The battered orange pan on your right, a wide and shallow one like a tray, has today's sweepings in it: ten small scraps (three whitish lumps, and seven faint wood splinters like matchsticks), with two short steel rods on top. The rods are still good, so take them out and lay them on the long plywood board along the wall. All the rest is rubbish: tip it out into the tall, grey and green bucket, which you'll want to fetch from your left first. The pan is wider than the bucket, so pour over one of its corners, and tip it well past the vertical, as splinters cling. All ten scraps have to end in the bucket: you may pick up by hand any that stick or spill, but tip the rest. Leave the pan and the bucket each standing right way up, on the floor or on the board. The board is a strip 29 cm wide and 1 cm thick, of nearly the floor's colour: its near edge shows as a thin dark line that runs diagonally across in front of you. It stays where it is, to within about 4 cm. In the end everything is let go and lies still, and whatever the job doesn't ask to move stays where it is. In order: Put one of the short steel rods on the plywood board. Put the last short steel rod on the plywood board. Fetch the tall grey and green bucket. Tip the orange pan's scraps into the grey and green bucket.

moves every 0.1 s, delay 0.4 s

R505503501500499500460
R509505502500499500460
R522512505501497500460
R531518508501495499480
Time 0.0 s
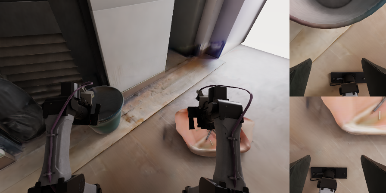C546 R567642335501589545600499500087 L430640339499588548600503496087

R535521508501493499488
R534522508501490499500
R535523509501489499500
R534523509501488499500
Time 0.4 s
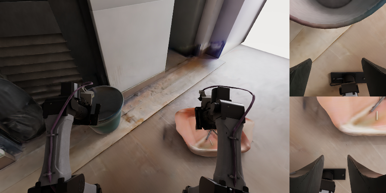C546 R573644336502589546600499498030 L430640339499588548600503496087

R534523509502488500500
R534522509502488500500
R534521510503488499500
R534522511503487499500
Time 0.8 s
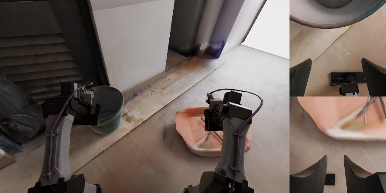C546 R586651338501589547600498502029 L430640339499588548600503496087

R534523510503487499500
R534524510503488499500
R534524512503488499500
R533524512503488499500
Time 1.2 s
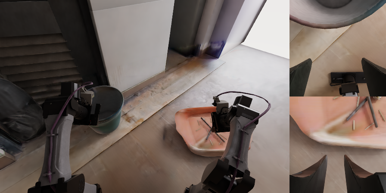C546 R597657341499588548600497508029 L430640339499588548600503496087

R533523514504488499500
R533521516506489498500
R533519518507490497500
R531520518506490498500
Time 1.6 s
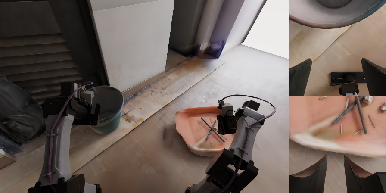C546 R609666343495588547599497517029 L430640339499588548600503496087

R527524520506490498500
R524527522506491498500
R519526521505491498500
R513518515504493499500
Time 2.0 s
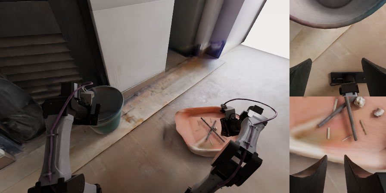C546 R619677347491587548597496524029 L430640339499588548600503496087

R508514514503494499500
R505510514504495499500
R504511515503496500500
R501511514503496501500
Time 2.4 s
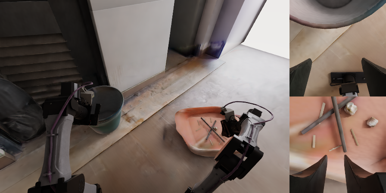C546 R626689352488587548595496532029 L430640339499588548600503496087

R500510513502496501500
R500506512503496500500
R499505513503496500500
R499504513503496500500
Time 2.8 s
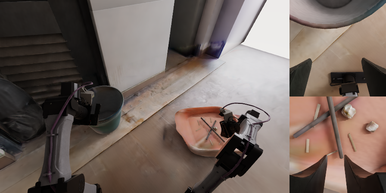C546 R628693354487587548594496533029 L430640339499588548600503496087

R498506513503496500500
R499505513503496500500
R499502511503496500500
R499501510503497500500
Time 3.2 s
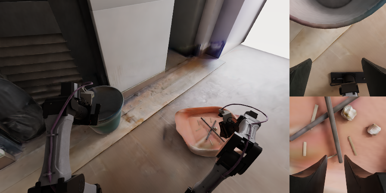C546 R628696355486587547594497534029 L430640339499588548600503496087

R499499510503497500500
R499497509503497500500
R499498509503497500500
R499497509503497500500
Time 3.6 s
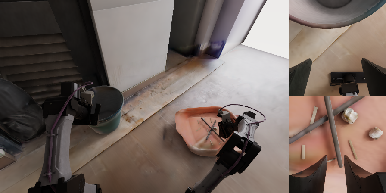C546 R628698356485587547594497535029 L430640339499588548600503496087

R499498507503498500500
R499499505
R500499503
hold
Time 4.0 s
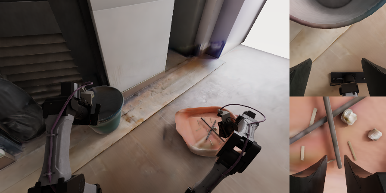C546 R628698357485586548593496536029 L430640339499588548600503496087

hold
hold
R496505506499493500500
R491510513499486500500
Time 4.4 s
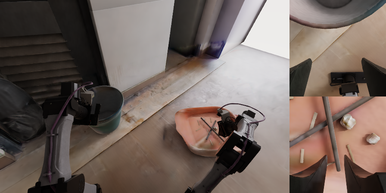C546 R628697358484585550593496537029 L430640339499588548600503496087

R489517514498486501500
R490520512498490501500
R494518507498495502500
R497510503498498501500
R498507502499499501500
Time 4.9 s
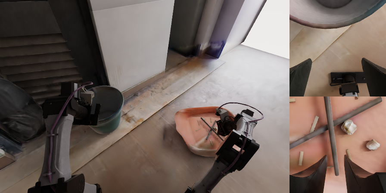C546 R627699361480586548590496544029 L430640339499588548600503496087

R498507502499499501500
R498508503
R498510503498499501500
R498509503
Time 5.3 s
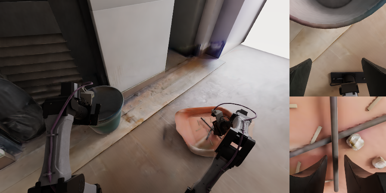C546 R624705364476586544587499550029 L430640339499588548600503496087

R497510502498499501500
R496512501497499502500
R497512500497499502500
R496512498497499502500
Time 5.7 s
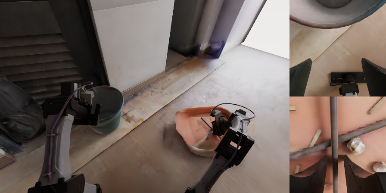C546 R624707365475586544586500550029 L430640339499588548600503496087

R496512497497499502500
R496512497497499502500
R496512497497500502500
R496512497497500502500
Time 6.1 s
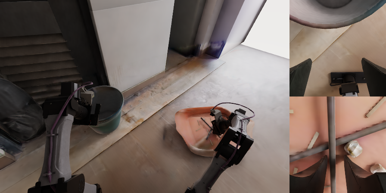C546 R624707366475586544586499551028 L430640339499588548600503496087

R496511497497500502500
R496511497497500502500
R496512497497500502471
R496511497497500502471
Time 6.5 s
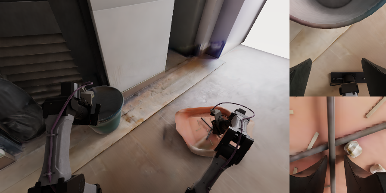C546 R624707366475586544586499551028 L430640339499588548600503496087

R496512496497500502488
R495511495497500502490
R495511495497500502490
R495511495497500502490
R495512495497500502490
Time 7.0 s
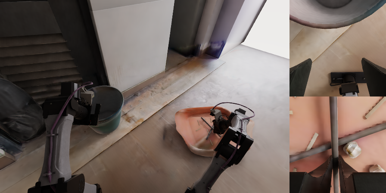C546 R624707367475586544586499551010 L430640339499588548600503496087

R495511495497500502490
R495505495498500501490
R496498495499500500490
R495484496501500498490
R495469496504500496490
R485451499503503496490
R477433503502506496490
R465423510500511496490
R478431512503510495490
R476433514503514495490
R473442510501517497490
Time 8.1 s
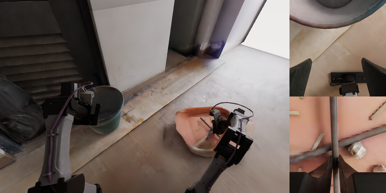C546 R619704366473587540586503552010 L430640339499588548600503496087

R471446508499519497490
R468446510500519497490
R467448511501520497490
R468451511502521496490
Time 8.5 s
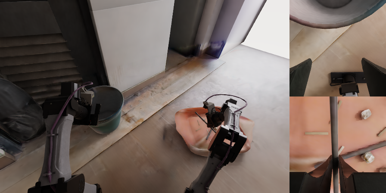C546 R609694370475589539588504547010 L430640339499588548600503496087

R468453510503521496490
R467456509503522496490
R467457509504523497490
R468458510505523497490
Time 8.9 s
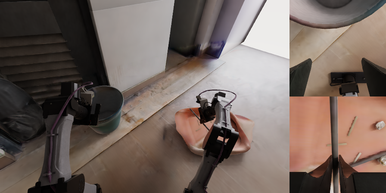C546 R596689375479592534593508536010 L430640339499588548600503496087

R468459511506524497490
R468461512507524497490
R468464512507524497490
R469467514508524497490
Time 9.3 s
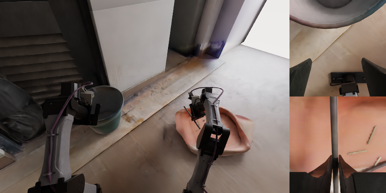C546 R581687379484594531597509521010 L430640339499588548600503496087

R470470516509525497490
R471474516509525498490
R471478516509525499490
R471482517509525499490
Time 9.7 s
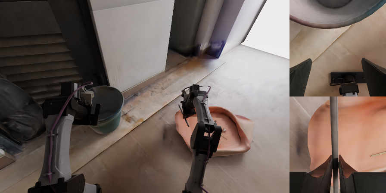C546 R565685382491595531600508503010 L430640339499588548600503496087

R471486518509525499490
R470490518509525500490
R471493518509525501490
R472493518510525501490
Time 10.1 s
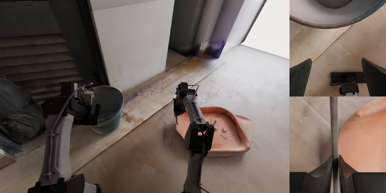C546 R553684386496594534599509489010 L430640339499588548600503496087

R473493519511525501490
R472493520511525502490
R472494519511525502490
R472494521512524503490
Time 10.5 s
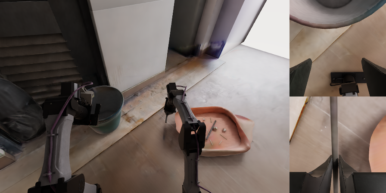C546 R537687390501593538595511471010 L430640339499588548600503496087

R472492522513524503490
R473490523514523503490
R473489523514523504490
R473490524515522505490
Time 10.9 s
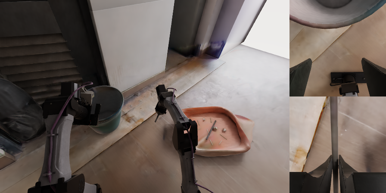C546 R525692393505591541589514457010 L430640339499588548600503496087

R473490524515522505490
R474492524514521505490
R475493526514520505490
R478493526515519505490
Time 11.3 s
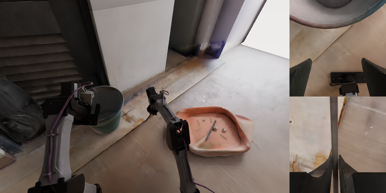C546 R512697397508589545581521445010 L430640339499588548600503496087

R489488522513517504490
R498489520511514502490
R505488522510512501490
R507489522510510500490
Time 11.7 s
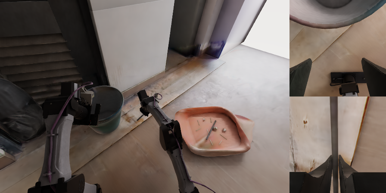C546 R499703402509586550572529437010 L430640339499588548600503496087

R508490520509509500490
R508488518509508499490
R508485518509508499490
R508487516508507499490
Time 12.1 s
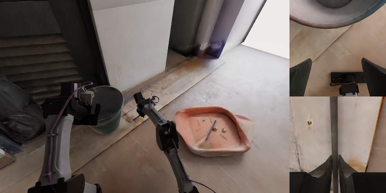C546 R494708404510585552566533432010 L430640339499588548600503496087

R508490515507507499490
R508493514506507498490
R508494513506507498490
R509495511505506498490
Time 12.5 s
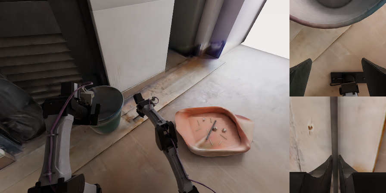C546 R493710407511584554564536432010 L430640339499588548600503496087

R510495508504506497490
R510495508504506497490
R510494508504506497490
R511495507504505497490
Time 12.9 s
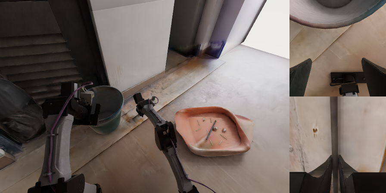C546 R493710408511583555562537431010 L430640339499588548600503496087

R511495506504505497490
R511495505503505497490
R509495503502504498490
R507495502501503499490
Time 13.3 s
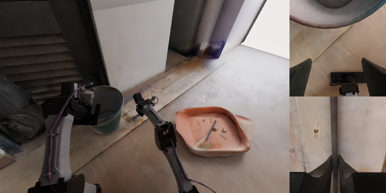C546 R492710409511582555562538431010 L430640339499588548600503496087

R504496501
R501496500
R500496500
R499496500
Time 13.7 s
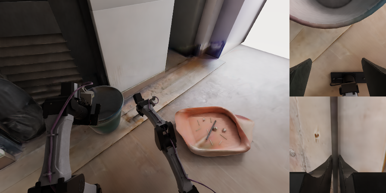C546 R494710410514581557561538430010 L430640339499588548600503496087

R499496500
R499496500
R499496500
R499496500
R499496500
R499496500
R499496500
R499496500
R499497500
R499496500
R499496500
R499497500
R499497500501499500518
R499497500501499500518
R499498500500499500515
hold
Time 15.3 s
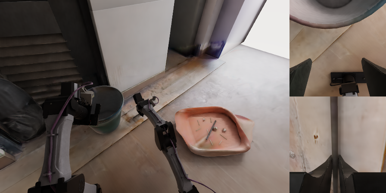C546 R494710410516581557560538430010 L430640339499588548600503496087

hold
hold
hold
hold
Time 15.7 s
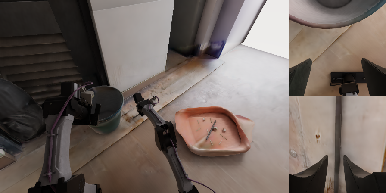C546 R494709410515581557560538430027 L430640339499588548600503496087

R498492494
R496483488500498500500
R505467479500498499500
R512452473500498498500
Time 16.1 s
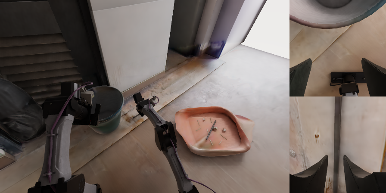C546 R494709410515581557560538430027 L430640339499588548600503496087

R527447474500498497500
R539450478499498496500
R544468481498498495500
R550485485496499495500
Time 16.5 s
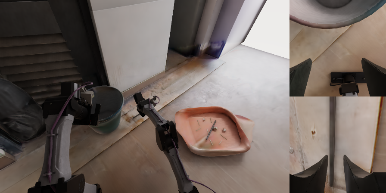C546 R497703405516582555561536430027 L430640339499588548600503496087

R548494486495499495500
R544497486496498495500
R542495486497497496500
R543494485497497496500
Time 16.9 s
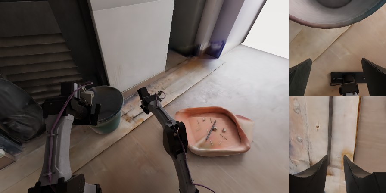C546 R508687398517581556564534431027 L430640339499588548600503496087

R544494486497497496500
R544497485497497496500
R543499485497497496500
R544501484496497496500
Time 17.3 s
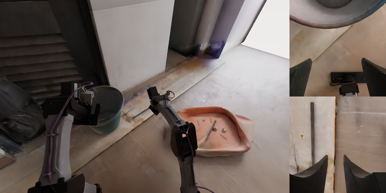C546 R522685394520582553566529431027 L430640339499588548600503496087

R544501485496497496500
R543502485496497496500
R543503485496496496500
R542504484496496496500
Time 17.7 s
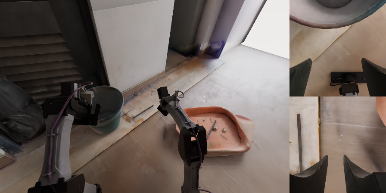C546 R535683390522583552568525431027 L430640339499588548600503496087

R542504484497496496500
R542504484497496496500
R543503483496496496500
R542504483496496496500
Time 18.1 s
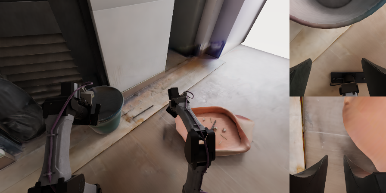C546 R549682385524583550570521432027 L430640339499588548600503496087

R542505484496496496500
R541505484496496497500
R541505484496496497500
R541506484497496497500
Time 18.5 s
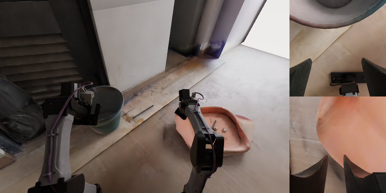C546 R565682380527583548572516433027 L430640339499588548600503496087

R541506484497495497500
R540507483496495497500
R540508483496495498500
R539509484497495498500
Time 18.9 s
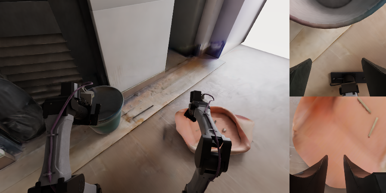C546 R580682376530583547574511433027 L430640339499588548600503496087

R539510484497496498500
R538515484497496498500
R536519485497496498500
R532523486496495499500
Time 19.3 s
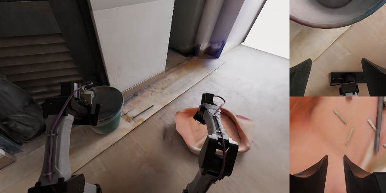C546 R592682371531584545575507435027 L430640339499588548600503496087

R521522489496496500500
R515527494496496501500
R510532497495497502500
R510535497494498503500
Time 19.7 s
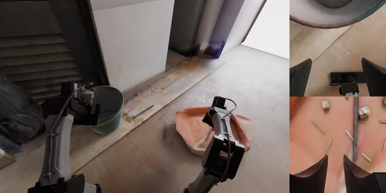C546 R608684367535582545577503436027 L430640339499588548600503496087

R509537496493499504500
R508535496494500504500
R506531497495500504500
R505528497496500504500
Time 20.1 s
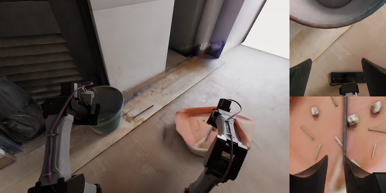C546 R613686366535581546578501438027 L430640339499588548600503496087

R505529497496500504500
R505529497496500503500
R504529496495500504500
R502528495495500504500
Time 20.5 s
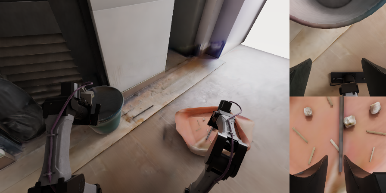C546 R615690366535582545579500438027 L430640339499588548600503496087

R501525496496500504500
R500523496496500504500
R500522496496501504500
R500522496496501504500
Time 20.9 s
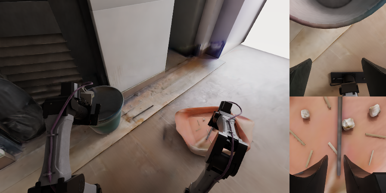C546 R616692366535582545579500439027 L430640339499588548600503496087

R500522496496501504500
R500519496497501503500
R499511497
R500504499
hold
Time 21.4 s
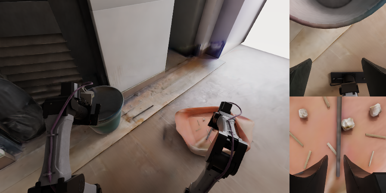C546 R617695366534584543579500439027 L430640339499588548600503496087

hold
R503502503
R507503504
R510509508499501501500
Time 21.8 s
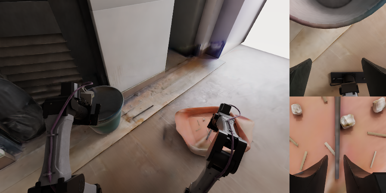C546 R616698365532585542579500438027 L430640339499588548600503496087

R512509511
R512507514500500500500
R509499512
R508497511
R507496510501500499500
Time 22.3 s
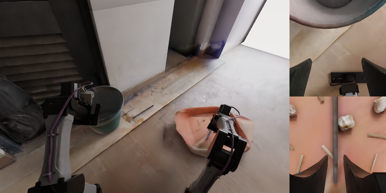C546 R618702365531587539578500438027 L430640339499588548600503496087

R507498510
R507499510
R506500508
R506502508500500500500
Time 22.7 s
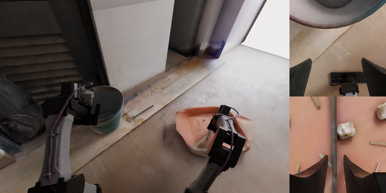C546 R619706367530588538578500437027 L430640339499588548600503496087

R506504507
R504504505
R502504502
R502504502
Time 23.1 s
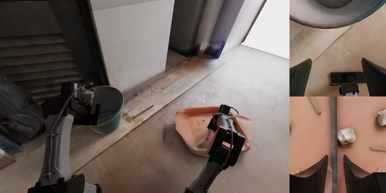C546 R621706369530587538578500437027 L430640339499588548600503496087

R502504502
R502504502
R502504502
R501504501
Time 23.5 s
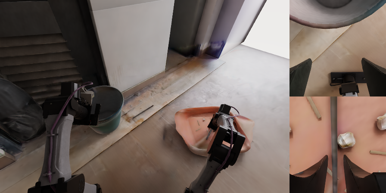C546 R621706370530587539578501437027 L430640339499588548600503496087

R500504500
R500504499
R500504499
R500504499
R500504499499500500473 L500500500500500500465
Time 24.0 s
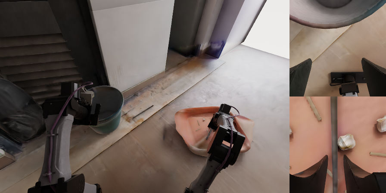C546 R622706371530587539578501437027 L430640339499588548600503496087

R499504499499500500473 L500500500500500500465
R500504498498500499488 L500500500500500500480
R501504497498501499491
R501504497498500499490
R501504497498500499490
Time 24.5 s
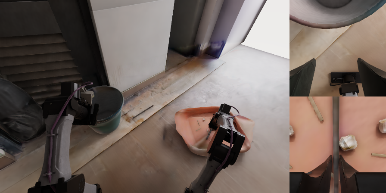C546 R621706371529587540578502438010 L430640339499588548600503496053

R501504497
R501504497
R501504497
R501498497499501499490
R501491497500501498490
R501477498503500496490
R501463498506500494490
R494450500507501495490
R488438502508501495490
R485427507510501494490
R480422516512502494490
R484430519513501493490
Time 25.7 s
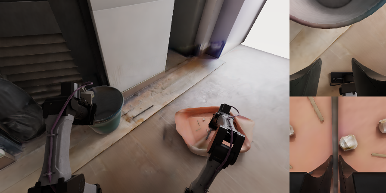C546 R621706370529588539578502438010 L430640339499588548600503496052

R480432521513502494490
R475434517512503496490
R468434519512503496490
R463433522514503496490
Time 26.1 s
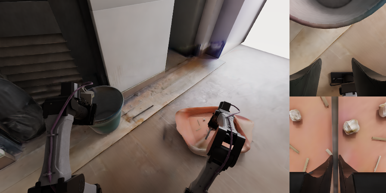C546 R615698370528588538578502438010 L430640339499588548600503496052

R462433522514504496490
R461438520514505497490
R461442519514505498490
R460445518514505498490
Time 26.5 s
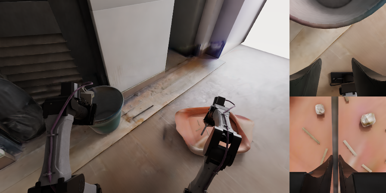C546 R607693373527589537578502437010 L430640339499588548600503496052

R459448518514506499490
R459450518514506499490
R459452517514506499490
R459457517514506500490
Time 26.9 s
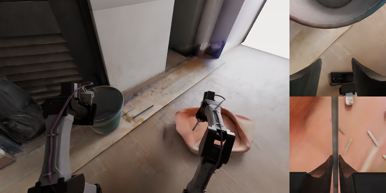C546 R594688378526589538577505437010 L430640339499588548600503496052

R458461517513506501490
R458464516512506501490
R458469518512506501490 L492499505501496498500
R459476518511506502490 L483498510502491497500
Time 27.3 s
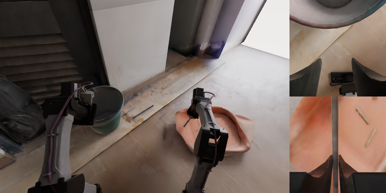C546 R578685383526588540576508435010 L430640339499588548600503496052

R459483517509506502490 L477497515503488495500
R460487517509506502490 L476494518505486494500
R459487517509506502490 L477492518507485493500
R459485517509506503490 L478491518507485492500
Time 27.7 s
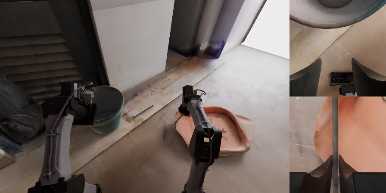C546 R564683387525586544574513434010 L428640340498588547600503499052

R459484519510506503490 L479491517507485491500
R459485518510506503490 L480492518507484491500
R459487517510506503490 L480492518507484491500
R459488518510506503490 L480491518508484491500
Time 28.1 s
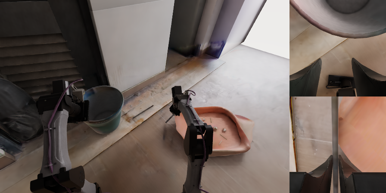C546 R550687391523587544572515432010 L419640345494587549599498515052

R459488519510506503490 L479491518508484491500
R459488520510505503490 L479492517508484491500
R459488519510505503490 L478493518508484492500
R459488518509505503490 L478495519508484492500
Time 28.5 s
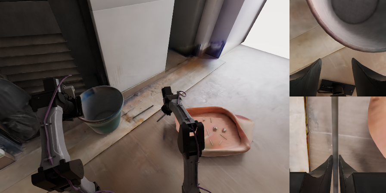C546 R538691394522587545570518431010 L412639349492585551595491530052

R459488517509505503490 L478495519508484491500
R460490518510505503490 L481506520508483491500
R461492518509505503490 L485516522508483491500
R465492518509505503490 L491525518506485491500
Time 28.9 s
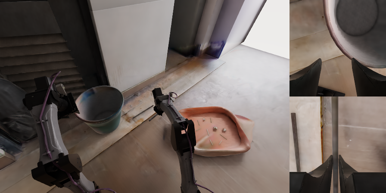C546 R524697399521586546568521429010 L403639354487583555587482546052

R474487515509505503490 L496520507503488492500
R484488513508504502490 L499505500502492495500
R491487513508504501490 L499494496503495498500
R493487514507503501490 L499491496503497500500
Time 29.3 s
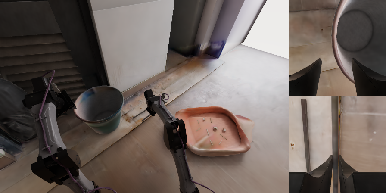C546 R511704403520586547566524428010 L397644363484579559577473558052

R493487514507502501490 L499491496503498500500
R493485513507502501490 L499491496503498501500
R493485510507502501490 L498491496503498501500
R493487509506502501490 L499493496
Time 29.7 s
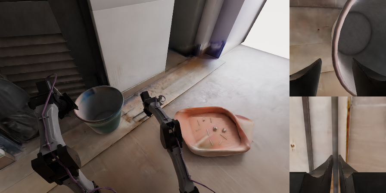C546 R508709404520586546564524427010 L397648364485580558573470562052

R493490509505502500490 L499496498
R493492508505501500490
R494494506504501500490
R494495504504501500490 L500502500
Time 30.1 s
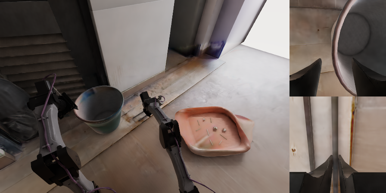C546 R508710406520586548563526427010 L396646363483579559572468562052

R495495503503501500490 L500502500
R495495503503501500490
R495494502503501499490
R495494502503501499490
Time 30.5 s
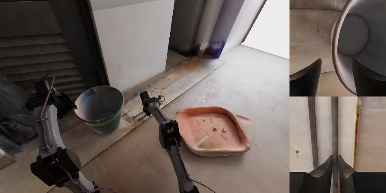C546 R507710408520585549563527427010 L397645363483578560572468562052

R495495502503501499490
R496495502
R496495502
R496495501
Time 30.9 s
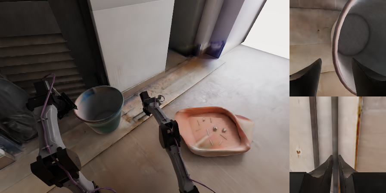C546 R507710408520585549563527427010 L397646363483578560571468562052

R497495501
R497495501
R498496501
R498495501
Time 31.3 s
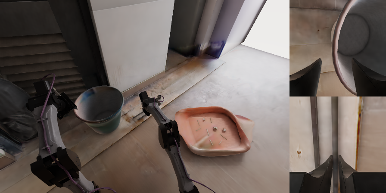C546 R507710409522584550562528427010 L397646363483578560571468562052

R498496500
R499496501
R499496501
R501496501
R501496501
R501496501
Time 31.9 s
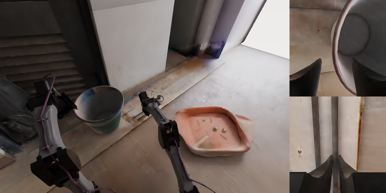C546 R506710409522583551563528427010 L397646363483578560571468562052

R501496501
R501496501
R501497501
R502497500
R501497500
R501497500
R501497500500500500518 L499512505
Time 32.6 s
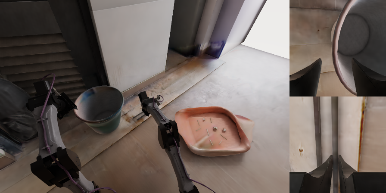C546 R506710409521584551563528427010 L397646363483578560571468562052

R500498500500500500518 L498524510
R500498500500500500515 L503536509
R501501498 L510538508
R501503498 L515537506
R498490490499499500500 L515519503
R495478483500498500500 L510503500
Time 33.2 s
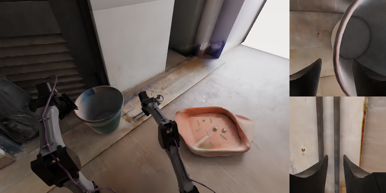C546 R505709409521583552562529428026 L395651366483578560571468562052

R494469478500497501500 L505492500
R492468485502497501500 L504490501
R491468487503497502500 L504491501
R493477485 L504493501
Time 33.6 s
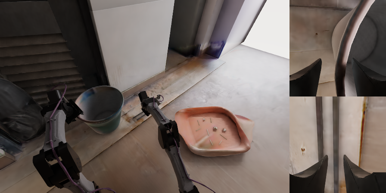C546 R506709407521584550563527427027 L397665367484580558571468563052

R495483484500498500500 L504494501
R495484485 L503496500
R495485487501498501500 L501498500
R497485489
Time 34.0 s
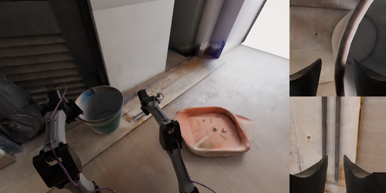C546 R504699404519583553564530429027 L398663367483579559571468563052

R497486491
R496487492
R496488490501498501500
R496488489
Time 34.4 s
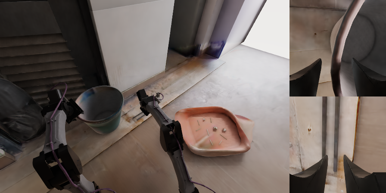C546 R503696401518583553565530430027 L398662367483578560571468562052

R496489492
R496491495
R497494496
R498495496
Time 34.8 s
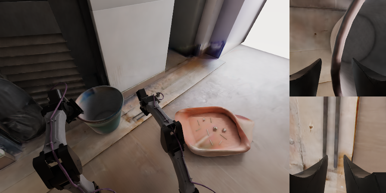C546 R502694399518583554565531431027 L398662367483578560571468562052

R498495496
R497495496
R497495496
R498496497
R499498499
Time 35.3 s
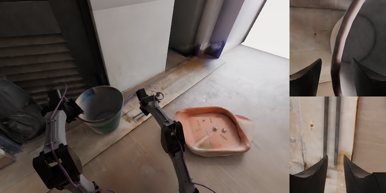C546 R502693399517582554565531431027 L398662367483578560571468562052

hold
hold
hold
hold
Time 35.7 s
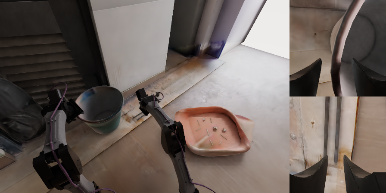C546 R501691398516582555566532432027 L398662367483578560571468562052

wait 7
R504499498500501500540 L500500500500500499460
R508497496499501500540 L500500500500500499460
R519491488498502500534 L500500500500500500465
R528481482498503501512 L499500500499500500486
R536472481498505502506 L499500500499500500487
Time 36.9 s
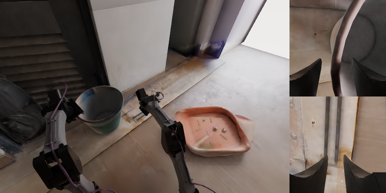C546 R501691398516582555566532432035 L398662367483578560571468562044

R541471482499506502500 L500500500500501500487
R541477480498506502500
R539484476496505502500
R539488475495505502500 L499494500
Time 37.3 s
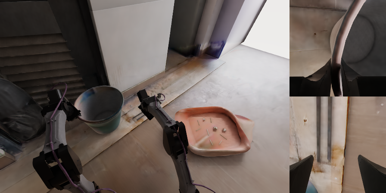C546 R505690393517584552565530430077 L398662368483578560571467563014

R539489475495505503500 L500488500
R539489475496505503500 L499482501
R539491474496505503500 L503470503
R539492473496504503500 L507459505503502500490
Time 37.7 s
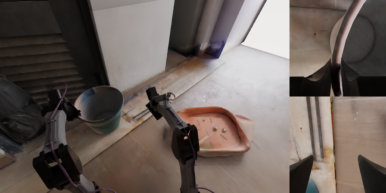C546 R519681386518585549559530425077 L398662367483579560571468563014

R539494473495504503500 L509449507505502501490
R538496473495504503500 L522452510508506501490
R538497473496504503500 L535458511510509500490
R537498472496503503500 L547462510511511497490
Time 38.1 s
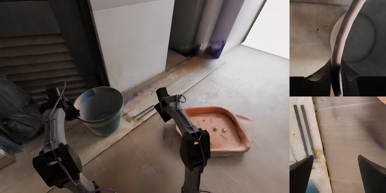C546 R532678379518587545552531420077 L399659364483583553571472565014

R537499472496503504500 L553466507511513495490
R537500472497503504500 L554464504513513496490
R536501471497503504500 L555463502514513495490
R535502472497503504500 L558465498513513494490
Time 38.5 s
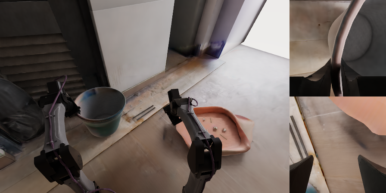C546 R545676371518589541544530416077 L405653364484585551576478561014

R535501473498503504500 L559471496511514494490
R535502473498502505500 L559477496509514493490
R535503473498502505500 L559479495509515492490
R534503473499502505500 L558478495509514492490
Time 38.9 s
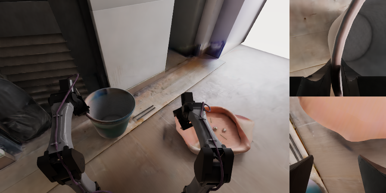C546 R558675363517591539537531412077 L419650365491584554584477549014

R532503474499502505500 L557476494509514492490
R532502474500502505500 L558475494509514491490
R532502474501501505500 L558476494509514491490
R532502474501501505500 L557477493508514491490
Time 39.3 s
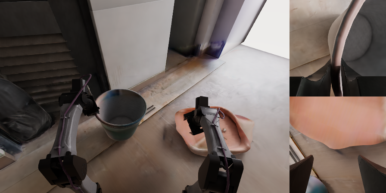C546 R571675355516592537528532409077 L434651364499584554591478536014

R532502475501501504500 L557478493507514490490
R531502475501501504500 L557479493507513490490
R531503475501501504500 L556480493507512490490
R531504475502500504500 L551491494506511490490
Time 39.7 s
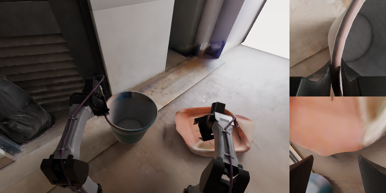C546 R583674347515592537520534408077 L449650363508584554595478521014

R531504474502500505500 L544503495505510489490
R530505475502500505500 L538512494504509490490
R530508477503500505500 L529516491503507490490
R531511479503500505500 L522515492505505489490
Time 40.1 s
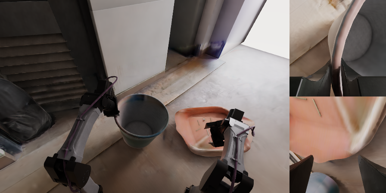C546 R596674339515591538512536408077 L464650361517583554597477505014

R532514480502500505500 L516524490502504491490
R533520483502500505500 L513517491500503493490
R533522487503500504500 L510509491499502495490
R531522490504499503500 L509500493500502496490
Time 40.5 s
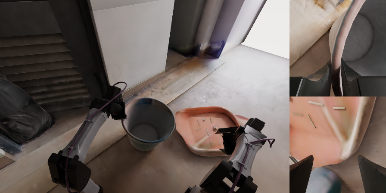C546 R608674330515590540505540409077 L471660362523580555597474498014

R520518493503498503500 L509498494500502496490
R510521499502497504500 L509498495500502496490
R504523503501497505500 L509498495500502496490
R501527503500498506500 L508499495500502497490
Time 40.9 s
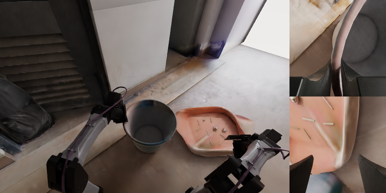C546 R619680324515589542500543409077 L472665361525580555596471498014

R498528502499498507500 L508499496500502497490
R498524501499499506500 L507499497499502497490
R498521501499499506500 L505499497499501497490
R498520501499499506500 L504499498
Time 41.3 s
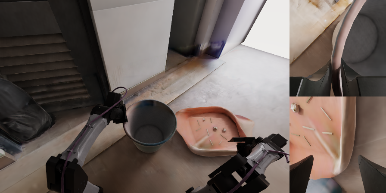C546 R623684325515589544500544410077 L472665361526579556596471497014

R498520502499499506500 L503499499
R497520502499499506500 L502499499
R497520501499499506500 L501498500
R496517501499499506500
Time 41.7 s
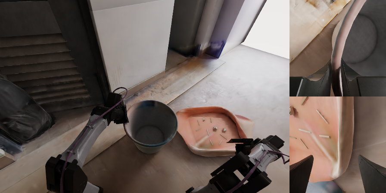C546 R624687325513589544500544410077 L473665360527579555595470496014

R496514501500499505500
R495512500500499505500
R495511500500499505500
R495511500500499505500
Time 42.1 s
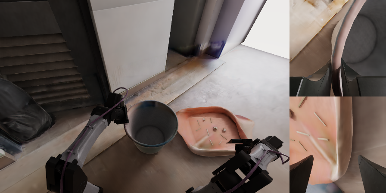C546 R624690326512590543499543410077 L474665360528579555595469496014

R495511500500499505500
R496510500499499504500 L499499501
R498506499 L499499501
R499502499 L498499501
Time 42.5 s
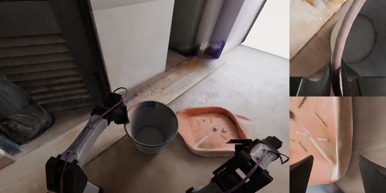C546 R624691326511589543499544410077 L474665359529579554595468496014

L499499501
L499499501
L498499501
L499499501
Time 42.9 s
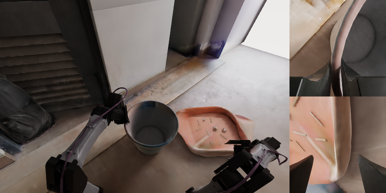C546 R623693326508590543498543410077 L474665359529579554595468496014

L499499501
L499499501
L498499501
L499499501
L499499501
L499499501
L499499501
L499499501
L499499501
L499499501
L499499501
L499499501
R502509500499499502500
R504518500498498504500
R504527504496497506500
R503526508497496506500
R504519511498496504500
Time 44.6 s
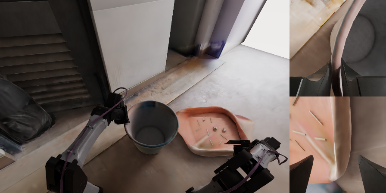C546 R623694326507590543498543410077 L474665359529579554595468496014

R504508510500497501500
R504505511500497500500
R503504512500497500500
R502506513500497501500
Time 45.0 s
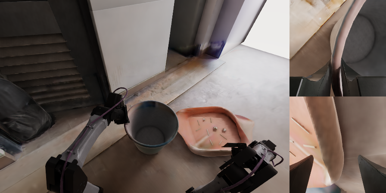C546 R623705325497593537496537407077 L474665359529579554595468496014

R500506511
R501505510500497500500
R501504511
R502504511500497500500
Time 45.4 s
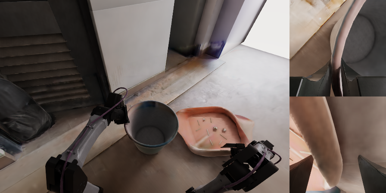C546 R623708326494593536496536407077 L474665359529579554595468496014

R502504511
R503503510
R502503509
R502503509
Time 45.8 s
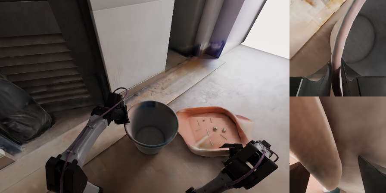C546 R622711327492594534496534406077 L474665359529579554595468496014

R501503509
R501503508
R501503508
R501503508
R501503507
R500503504
R499503502
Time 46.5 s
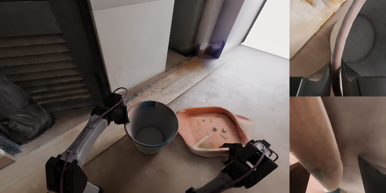C546 R623711328491593534497534406077 L474665359529579554595468496014

R499503502
R499503502
R503502504500499501460 L500499501500501500539
R507501506500499501460 L500499501500501500539
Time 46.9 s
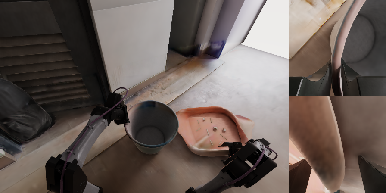C546 R623711329492593535498535406077 L474665359529579554595468496014

R507499506500500500460 L500501500500501500530
R505497501499500499460 L499508497
R503498499498501499460 L494495497
R502500497498501499461 L489481497
R502499497498501499461 L491480500
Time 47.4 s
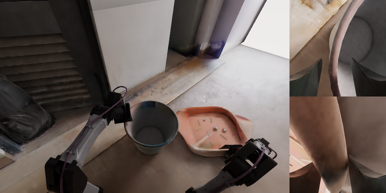C546 R624711331490592537498537407040 L475662360530577556594467495052

R502499497498501499461 L490474505
R502499497 L487475501
R502500497 L485469504
R503497498 L478474503500503503500
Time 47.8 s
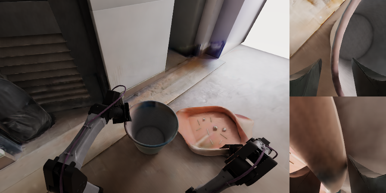C546 R625711332490592537499537407039 L473656359529577556594467497052

R504494498 L472483499499503505500
R505492499 L468488497498503506500
R506487500 L465495496499504507500
R507483500 L462502495500505508500
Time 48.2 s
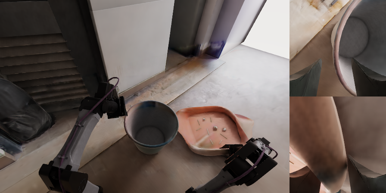C546 R625711332490592537499537407039 L467644358528577557595468497052

R508480501 L460507491499505509500
R510470504 L459505486499505509500
R513460506503501500490 L460504483500506509500
R516453508505501499490 L460505483500506509500
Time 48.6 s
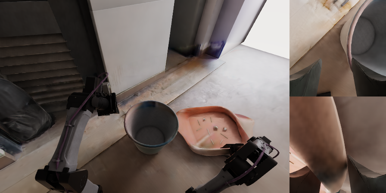C546 R626709331491593534500535406039 L457639356523578558596473498052

R519450509506501498490 L460508483499506509500
R519449509507502498490 L460511483498506509500
R518446513510501498490 L461512483497506508500
R514456516513500497490 L461511483497507508500
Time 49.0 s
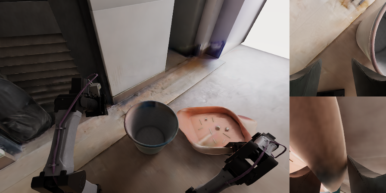C546 R627701330489595529500529404038 L442638353515579560598482498052

R509468517515500497490 L462510483498507508500
R503477515514499499490 L465510485498507507500
R501480514513499501490 L477510488498507504500
R501480514513499501490 L482510491497507503500
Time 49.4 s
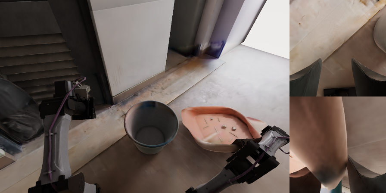C546 R632689329490597523498523403037 L426637347506579561600493498052

R501480514513499500490 L484511491497506502500
R500481514513499500490 L484510492497505501500
R497483514512499501490 L486510494498505501500
R496484513511498501490 L490509495498505500500
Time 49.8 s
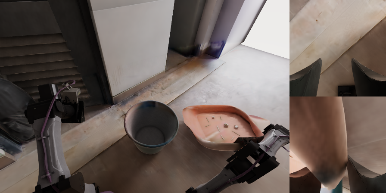C546 R633688329491597523498523403037 L416637344501579561600501497052

R496485511509498500490 L492509496498504499500
R497488508507499500490 L493509497498504499500
R497490505505500500490 L494509497498504499500
R498491503503500499490 L494510497497503498500
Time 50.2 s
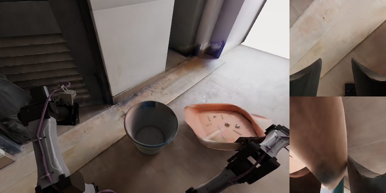C546 R634687331491596528498528404037 L410637341499579561600505495052

R499493501 L494510497497503498500
R500495500 L496509499498503498500
L499509501498503498500
R500502499 L501509501498503497500
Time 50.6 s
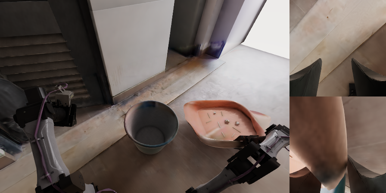C546 R633685333489594533499533406037 L407637340498579562600507495052

R500502499 L501509501498503497500
R500502499 L501509501498503497500
R500502499 L501509501498502497500
R500502499 L501509501497502497500
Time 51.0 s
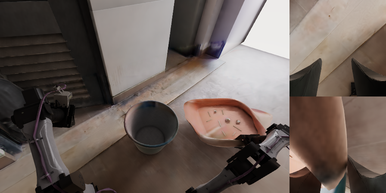C546 R633683333491593535499535406037 L406637339498579562600508494052

R500502499 L500509501497501497500
R500502499 L499508501498501498500
R500502499 L500505501
R500502499
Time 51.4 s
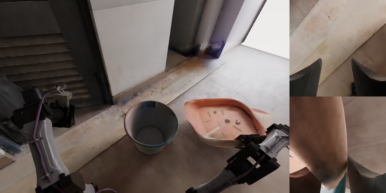C546 R633683333491593535499535406037 L406637339499579562599507492052

R500502499
hold
R496496500500501501490
R492491502501502501490
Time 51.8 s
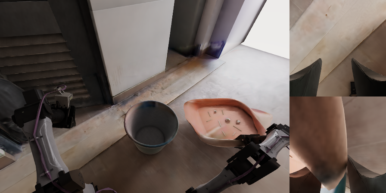C546 R633683333491593535499535406037 L406640340501580560600505492052

R483479505502505501490
R473468507503507501490
R463455510505509501490
R455449514506509501490
R451449517507508500490
R451451517507508500490
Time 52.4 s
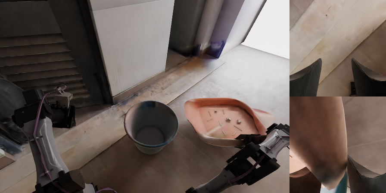C546 R632679333493593536495535407037 L406639340501580560600505492052

R452453515506507498490
R453454512504506496490
R453457510503505493490
R455459509502504489490
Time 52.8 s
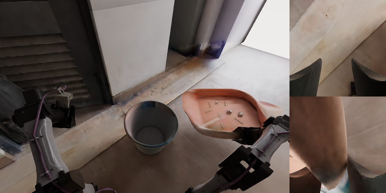C546 R619661337501590543491543410037 L406639340501580560600505492052

R456461509502502485490
R455462507503501483490
R460469506504500482490
R467476504504500482490
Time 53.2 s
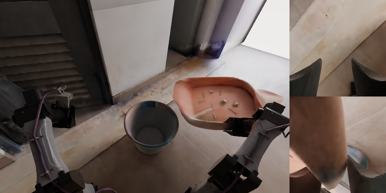C546 R601645341507587548494548413037 L406639340501580560600505492052

R474483504504502482490
R477489506504502481490
R477494506504503480490
R479496506507503478490
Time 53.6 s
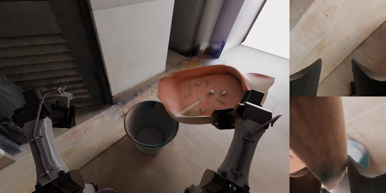C546 R582634342515582555511554416037 L406639340501580560600505492052

R483495506510504477490
R489494505513506477490
R495493505515508477490
R502494504517509478490
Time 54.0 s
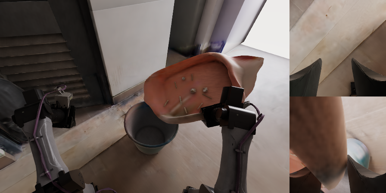C546 R567629344521574564530558424037 L406639340501580560600505492052

R506496503518510479490
R510496499518509480490
R510496497518509480490
R511495494518508481490
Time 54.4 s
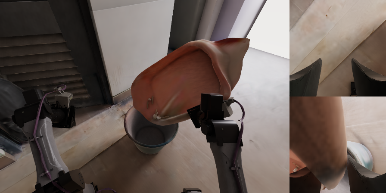C546 R556626346526555579548564440037 L406639340501580560600505492052

R510495492518507481490
R512497490517506482490
R511498489516505484490
R511501490515503485490
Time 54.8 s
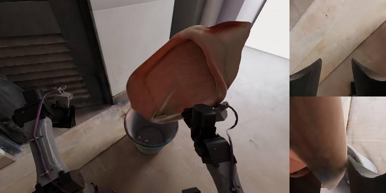C546 R552623345528528592562568460037 L406639340501580560600505492052

R509504491515501487490
R507507493515499487490
R504508495515497488490
R503510497514496488490
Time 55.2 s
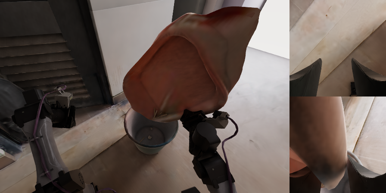C546 R552618341526499597575563481037 L406639340501580560600505492052

R500512499514495488490
R498513501514494489490
R498514502513494490490
R498513504513493491490
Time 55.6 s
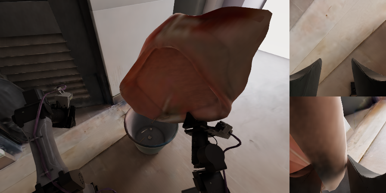C546 R553616337519475595584555498037 L406639340501580560600505492052

R498512504513492492490
R499512507512492495490
R499514512509491497490
R503519518501493503490
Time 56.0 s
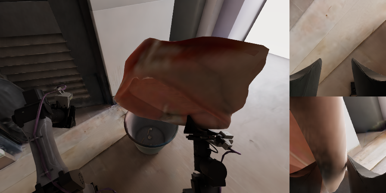C546 R552613332502446584592533519037 L406639340501580560600505492052

R510523522493497509490
R516522521490500514490
R520516517492503517490
R523513517493505518490
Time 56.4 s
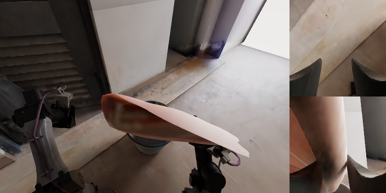C546 R547609328480429567593507535037 L406639340501580560600505492052

R524513517493505518490
R524510515494506517490
R523504510497507516490
R520498505499508513490
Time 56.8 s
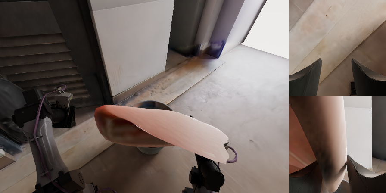C546 R545612330475432569592506539037 L406639340501580560600505492052

R518496503500507510490
R515496501501507507490
R510495499502505504490
R506496499502503502490
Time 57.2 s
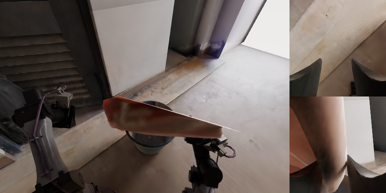C546 R547616333480434573591515538037 L406639340501580560600505492052

R503497499
R500498499
hold
hold
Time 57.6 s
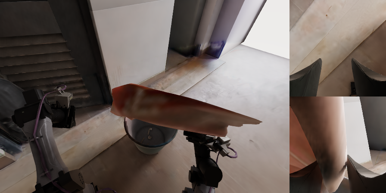C546 R551616334489434574591522534037 L406639340501580560600505492052

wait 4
R499496502496501501490
R499493504492501503490
R501482504487504506490
R501465498489506508490
R503453491491509509490
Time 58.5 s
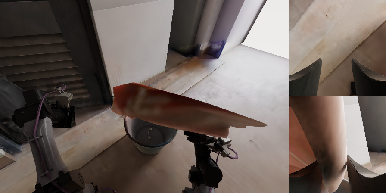C546 R551616334490435575592524533037 L406639340501580560600505492052

R505448488493510510490
R509452489493512511490
R512458491492513512490
R515463494491514513490
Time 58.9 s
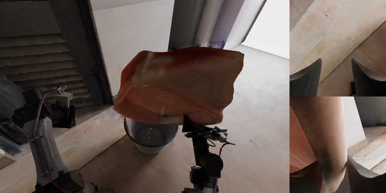C546 R551620340497459591590540520037 L406639340501580560600505492052

R517469497489514514490
R519472499490513516490
R520471499493512517490
R520471499495511519490
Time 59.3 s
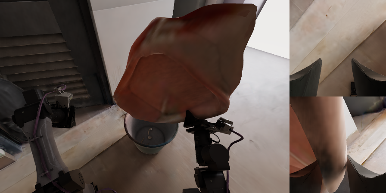C546 R553612339512478597587550501037 L406639340501580560600505492052

R521471499496510520490
R524472499498510521490
R524474500498508522490
R524479500498506523490
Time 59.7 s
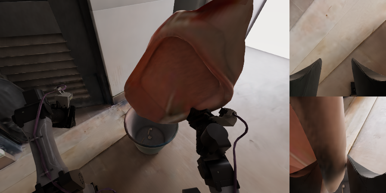C546 R560615341530506595578556472037 L406639340501580560600505492052

R520482502498503523490
R518486502499499523490
R517489501499497523490
R516492500499495522490
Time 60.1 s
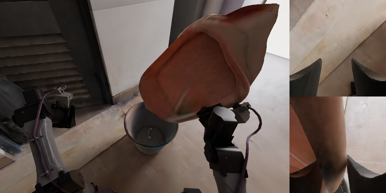C546 R574616341547529583558562446037 L406639340501580560600505492052

R513494501500493520490
R511496502501492519490
R509499503501491517490
R509501504502490516490
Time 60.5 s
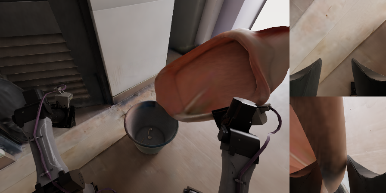C546 R588621338549552570532564430037 L406639340501580560600505492052

R509504504502489514490
R508507505502489513490
R507509506503489512490
R507509507503489511490
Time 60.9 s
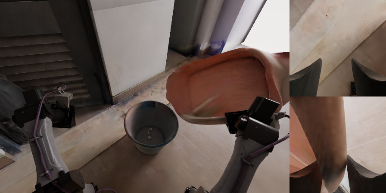C546 R598627336542567562514562423037 L406639340501580560600505492052

R506511506504489511490
R505513507504489511490
R505514508504488511490
R503519508504488512490
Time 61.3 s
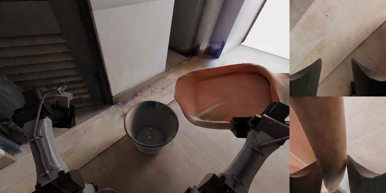C546 R608638333531579552497556417037 L406639340501580560600505492052

R502522509504488512490
R502522509505489512490
R499525509505489513490
R499528509506488513490
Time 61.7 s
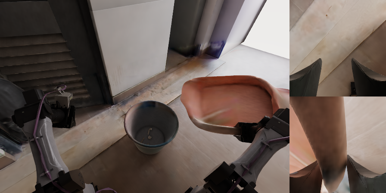C546 R616649331521587545488548413037 L406639340501580560600505492052

R498529510506488513490
R497529511508487511490
R496529512509487509490
R495528512510486508490
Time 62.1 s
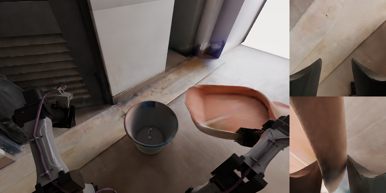C546 R620660330513591539482541411037 L406639340501580560600505492052

R493529512510485507490
R492530512510484506490
R490531511511483505490
R488531511511482504490
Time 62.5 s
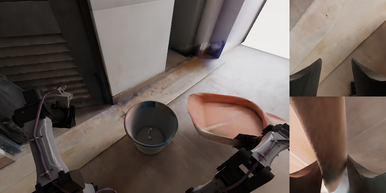C546 R625674328504594534479534408037 L406639340501580560600505492052

R487531512511482504490
R486528512511482504490
R485518513511484504490
R485513513511484504490
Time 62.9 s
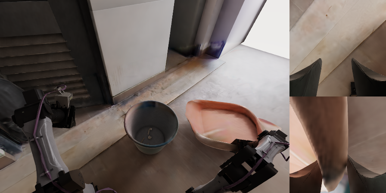C546 R627690327500595531484531406037 L406639340501580560600505492052

R486509514512485504490
R487509515512485503490
R485509514511486504490
R483509512510486505490
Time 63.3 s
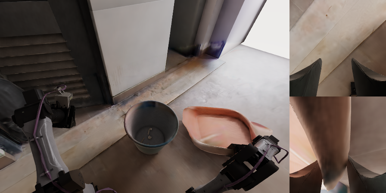C546 R626700326497595530489529405036 L406639340501580560600505492052

R482509511509487506490
R482509509508487506490
R482510508507487506490
R482511507507487505490
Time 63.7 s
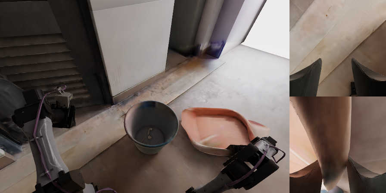C546 R628705328498595532494532406036 L406639340501580560600505492052

R482512506506487505490
R481509505505488505490
R481507504505489505490
R482506503504489505490
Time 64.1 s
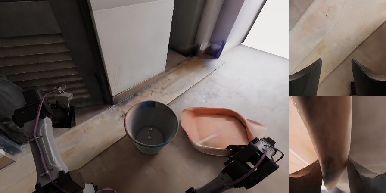C546 R628707329497594534496534406036 L406639340501580560600505492052

R482506503504489505490
R483505503504489505490
R483505503504489505490
R484505502504490504490
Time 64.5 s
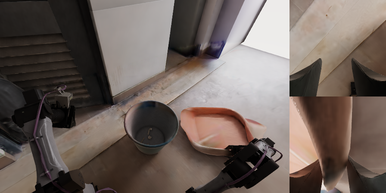C546 R628708329496593535497535406036 L406639340501580560600505492052

R487503502503492503490
R491500503503494502490
R495499504502496501490
R497498504
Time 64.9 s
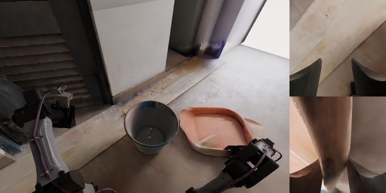C546 R627709329494593536499536407036 L406639340501580560600505492052

R498497504
R499497503
R500498502
R501498502
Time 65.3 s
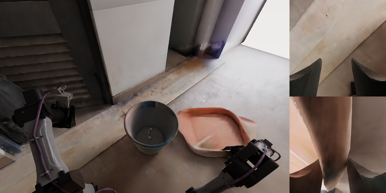C546 R624710329490592537504537407036 L406639340501580560600505492052

R500498502
R500498502
R501498502
R501498501
R501498501
R501498501
R501498501
R501498501
R501498501
R501499501
R502498501501501500536
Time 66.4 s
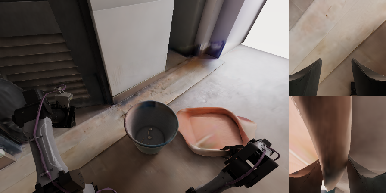C546 R623710329489592537504538408036 L406639340501580560600505492052

R502499500501501500536
R502499500500500500531
R504502496497500498500
R505502495497501497500
R505502495497501497500
R505502495497501497500
R504502495497500498500
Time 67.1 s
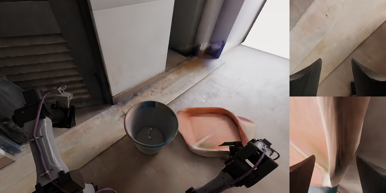C546 R622709331487590541503542409071 L406639340501580560600505492052

R503501497
R503495496500501498500
R503490495501501497500
R504469488504503492500
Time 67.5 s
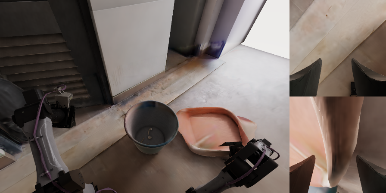C546 R623709330488591539503540408071 L406639340501580560600505492052

R506450480507506487500
R508437473509508483500
R508436472509509482500
R502462481505506489500
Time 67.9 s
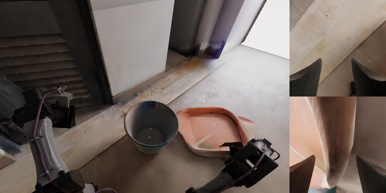C546 R623708329489592538504539408071 L406639340501580560600505492052

R498487489502503497500
R495506495
R495510495499500504500
R495509495499500503500
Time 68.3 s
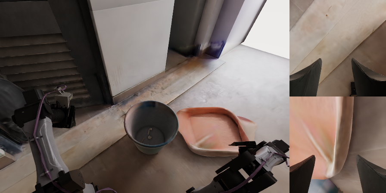C546 R627687323512587548505547412071 L406639340501580560600505492052

R496509496499500503500
R496507497
R498504499
R499504499
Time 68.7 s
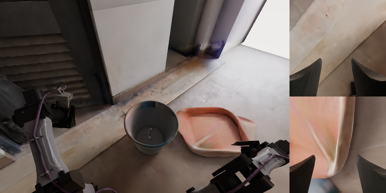C546 R627684322515586548505548413071 L406639340501580560600505492052

R499503500
R499502500
R499502500
R499502500
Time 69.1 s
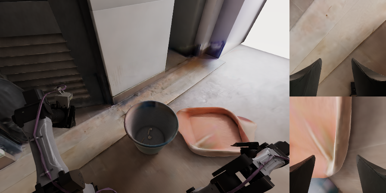C546 R627686321514587548504548412071 L406639340501580560600505492052

hold
hold
hold
hold
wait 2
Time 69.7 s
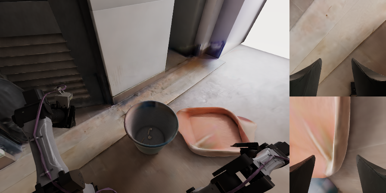C546 R627686321513587548504547412071 L406639340501580560600505492052

hold
hold
hold
hold
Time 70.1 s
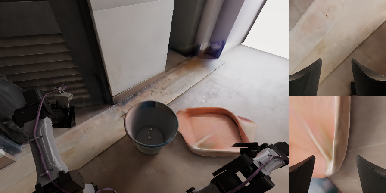C546 R627686321513587548504548412071 L406639340501580560600505492052

hold
hold
hold
hold
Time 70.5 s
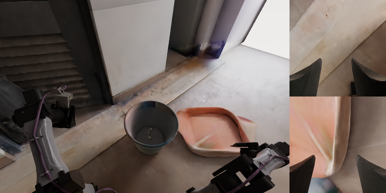C546 R627686321513587548504548412071 L406639340501580560600505492052

done
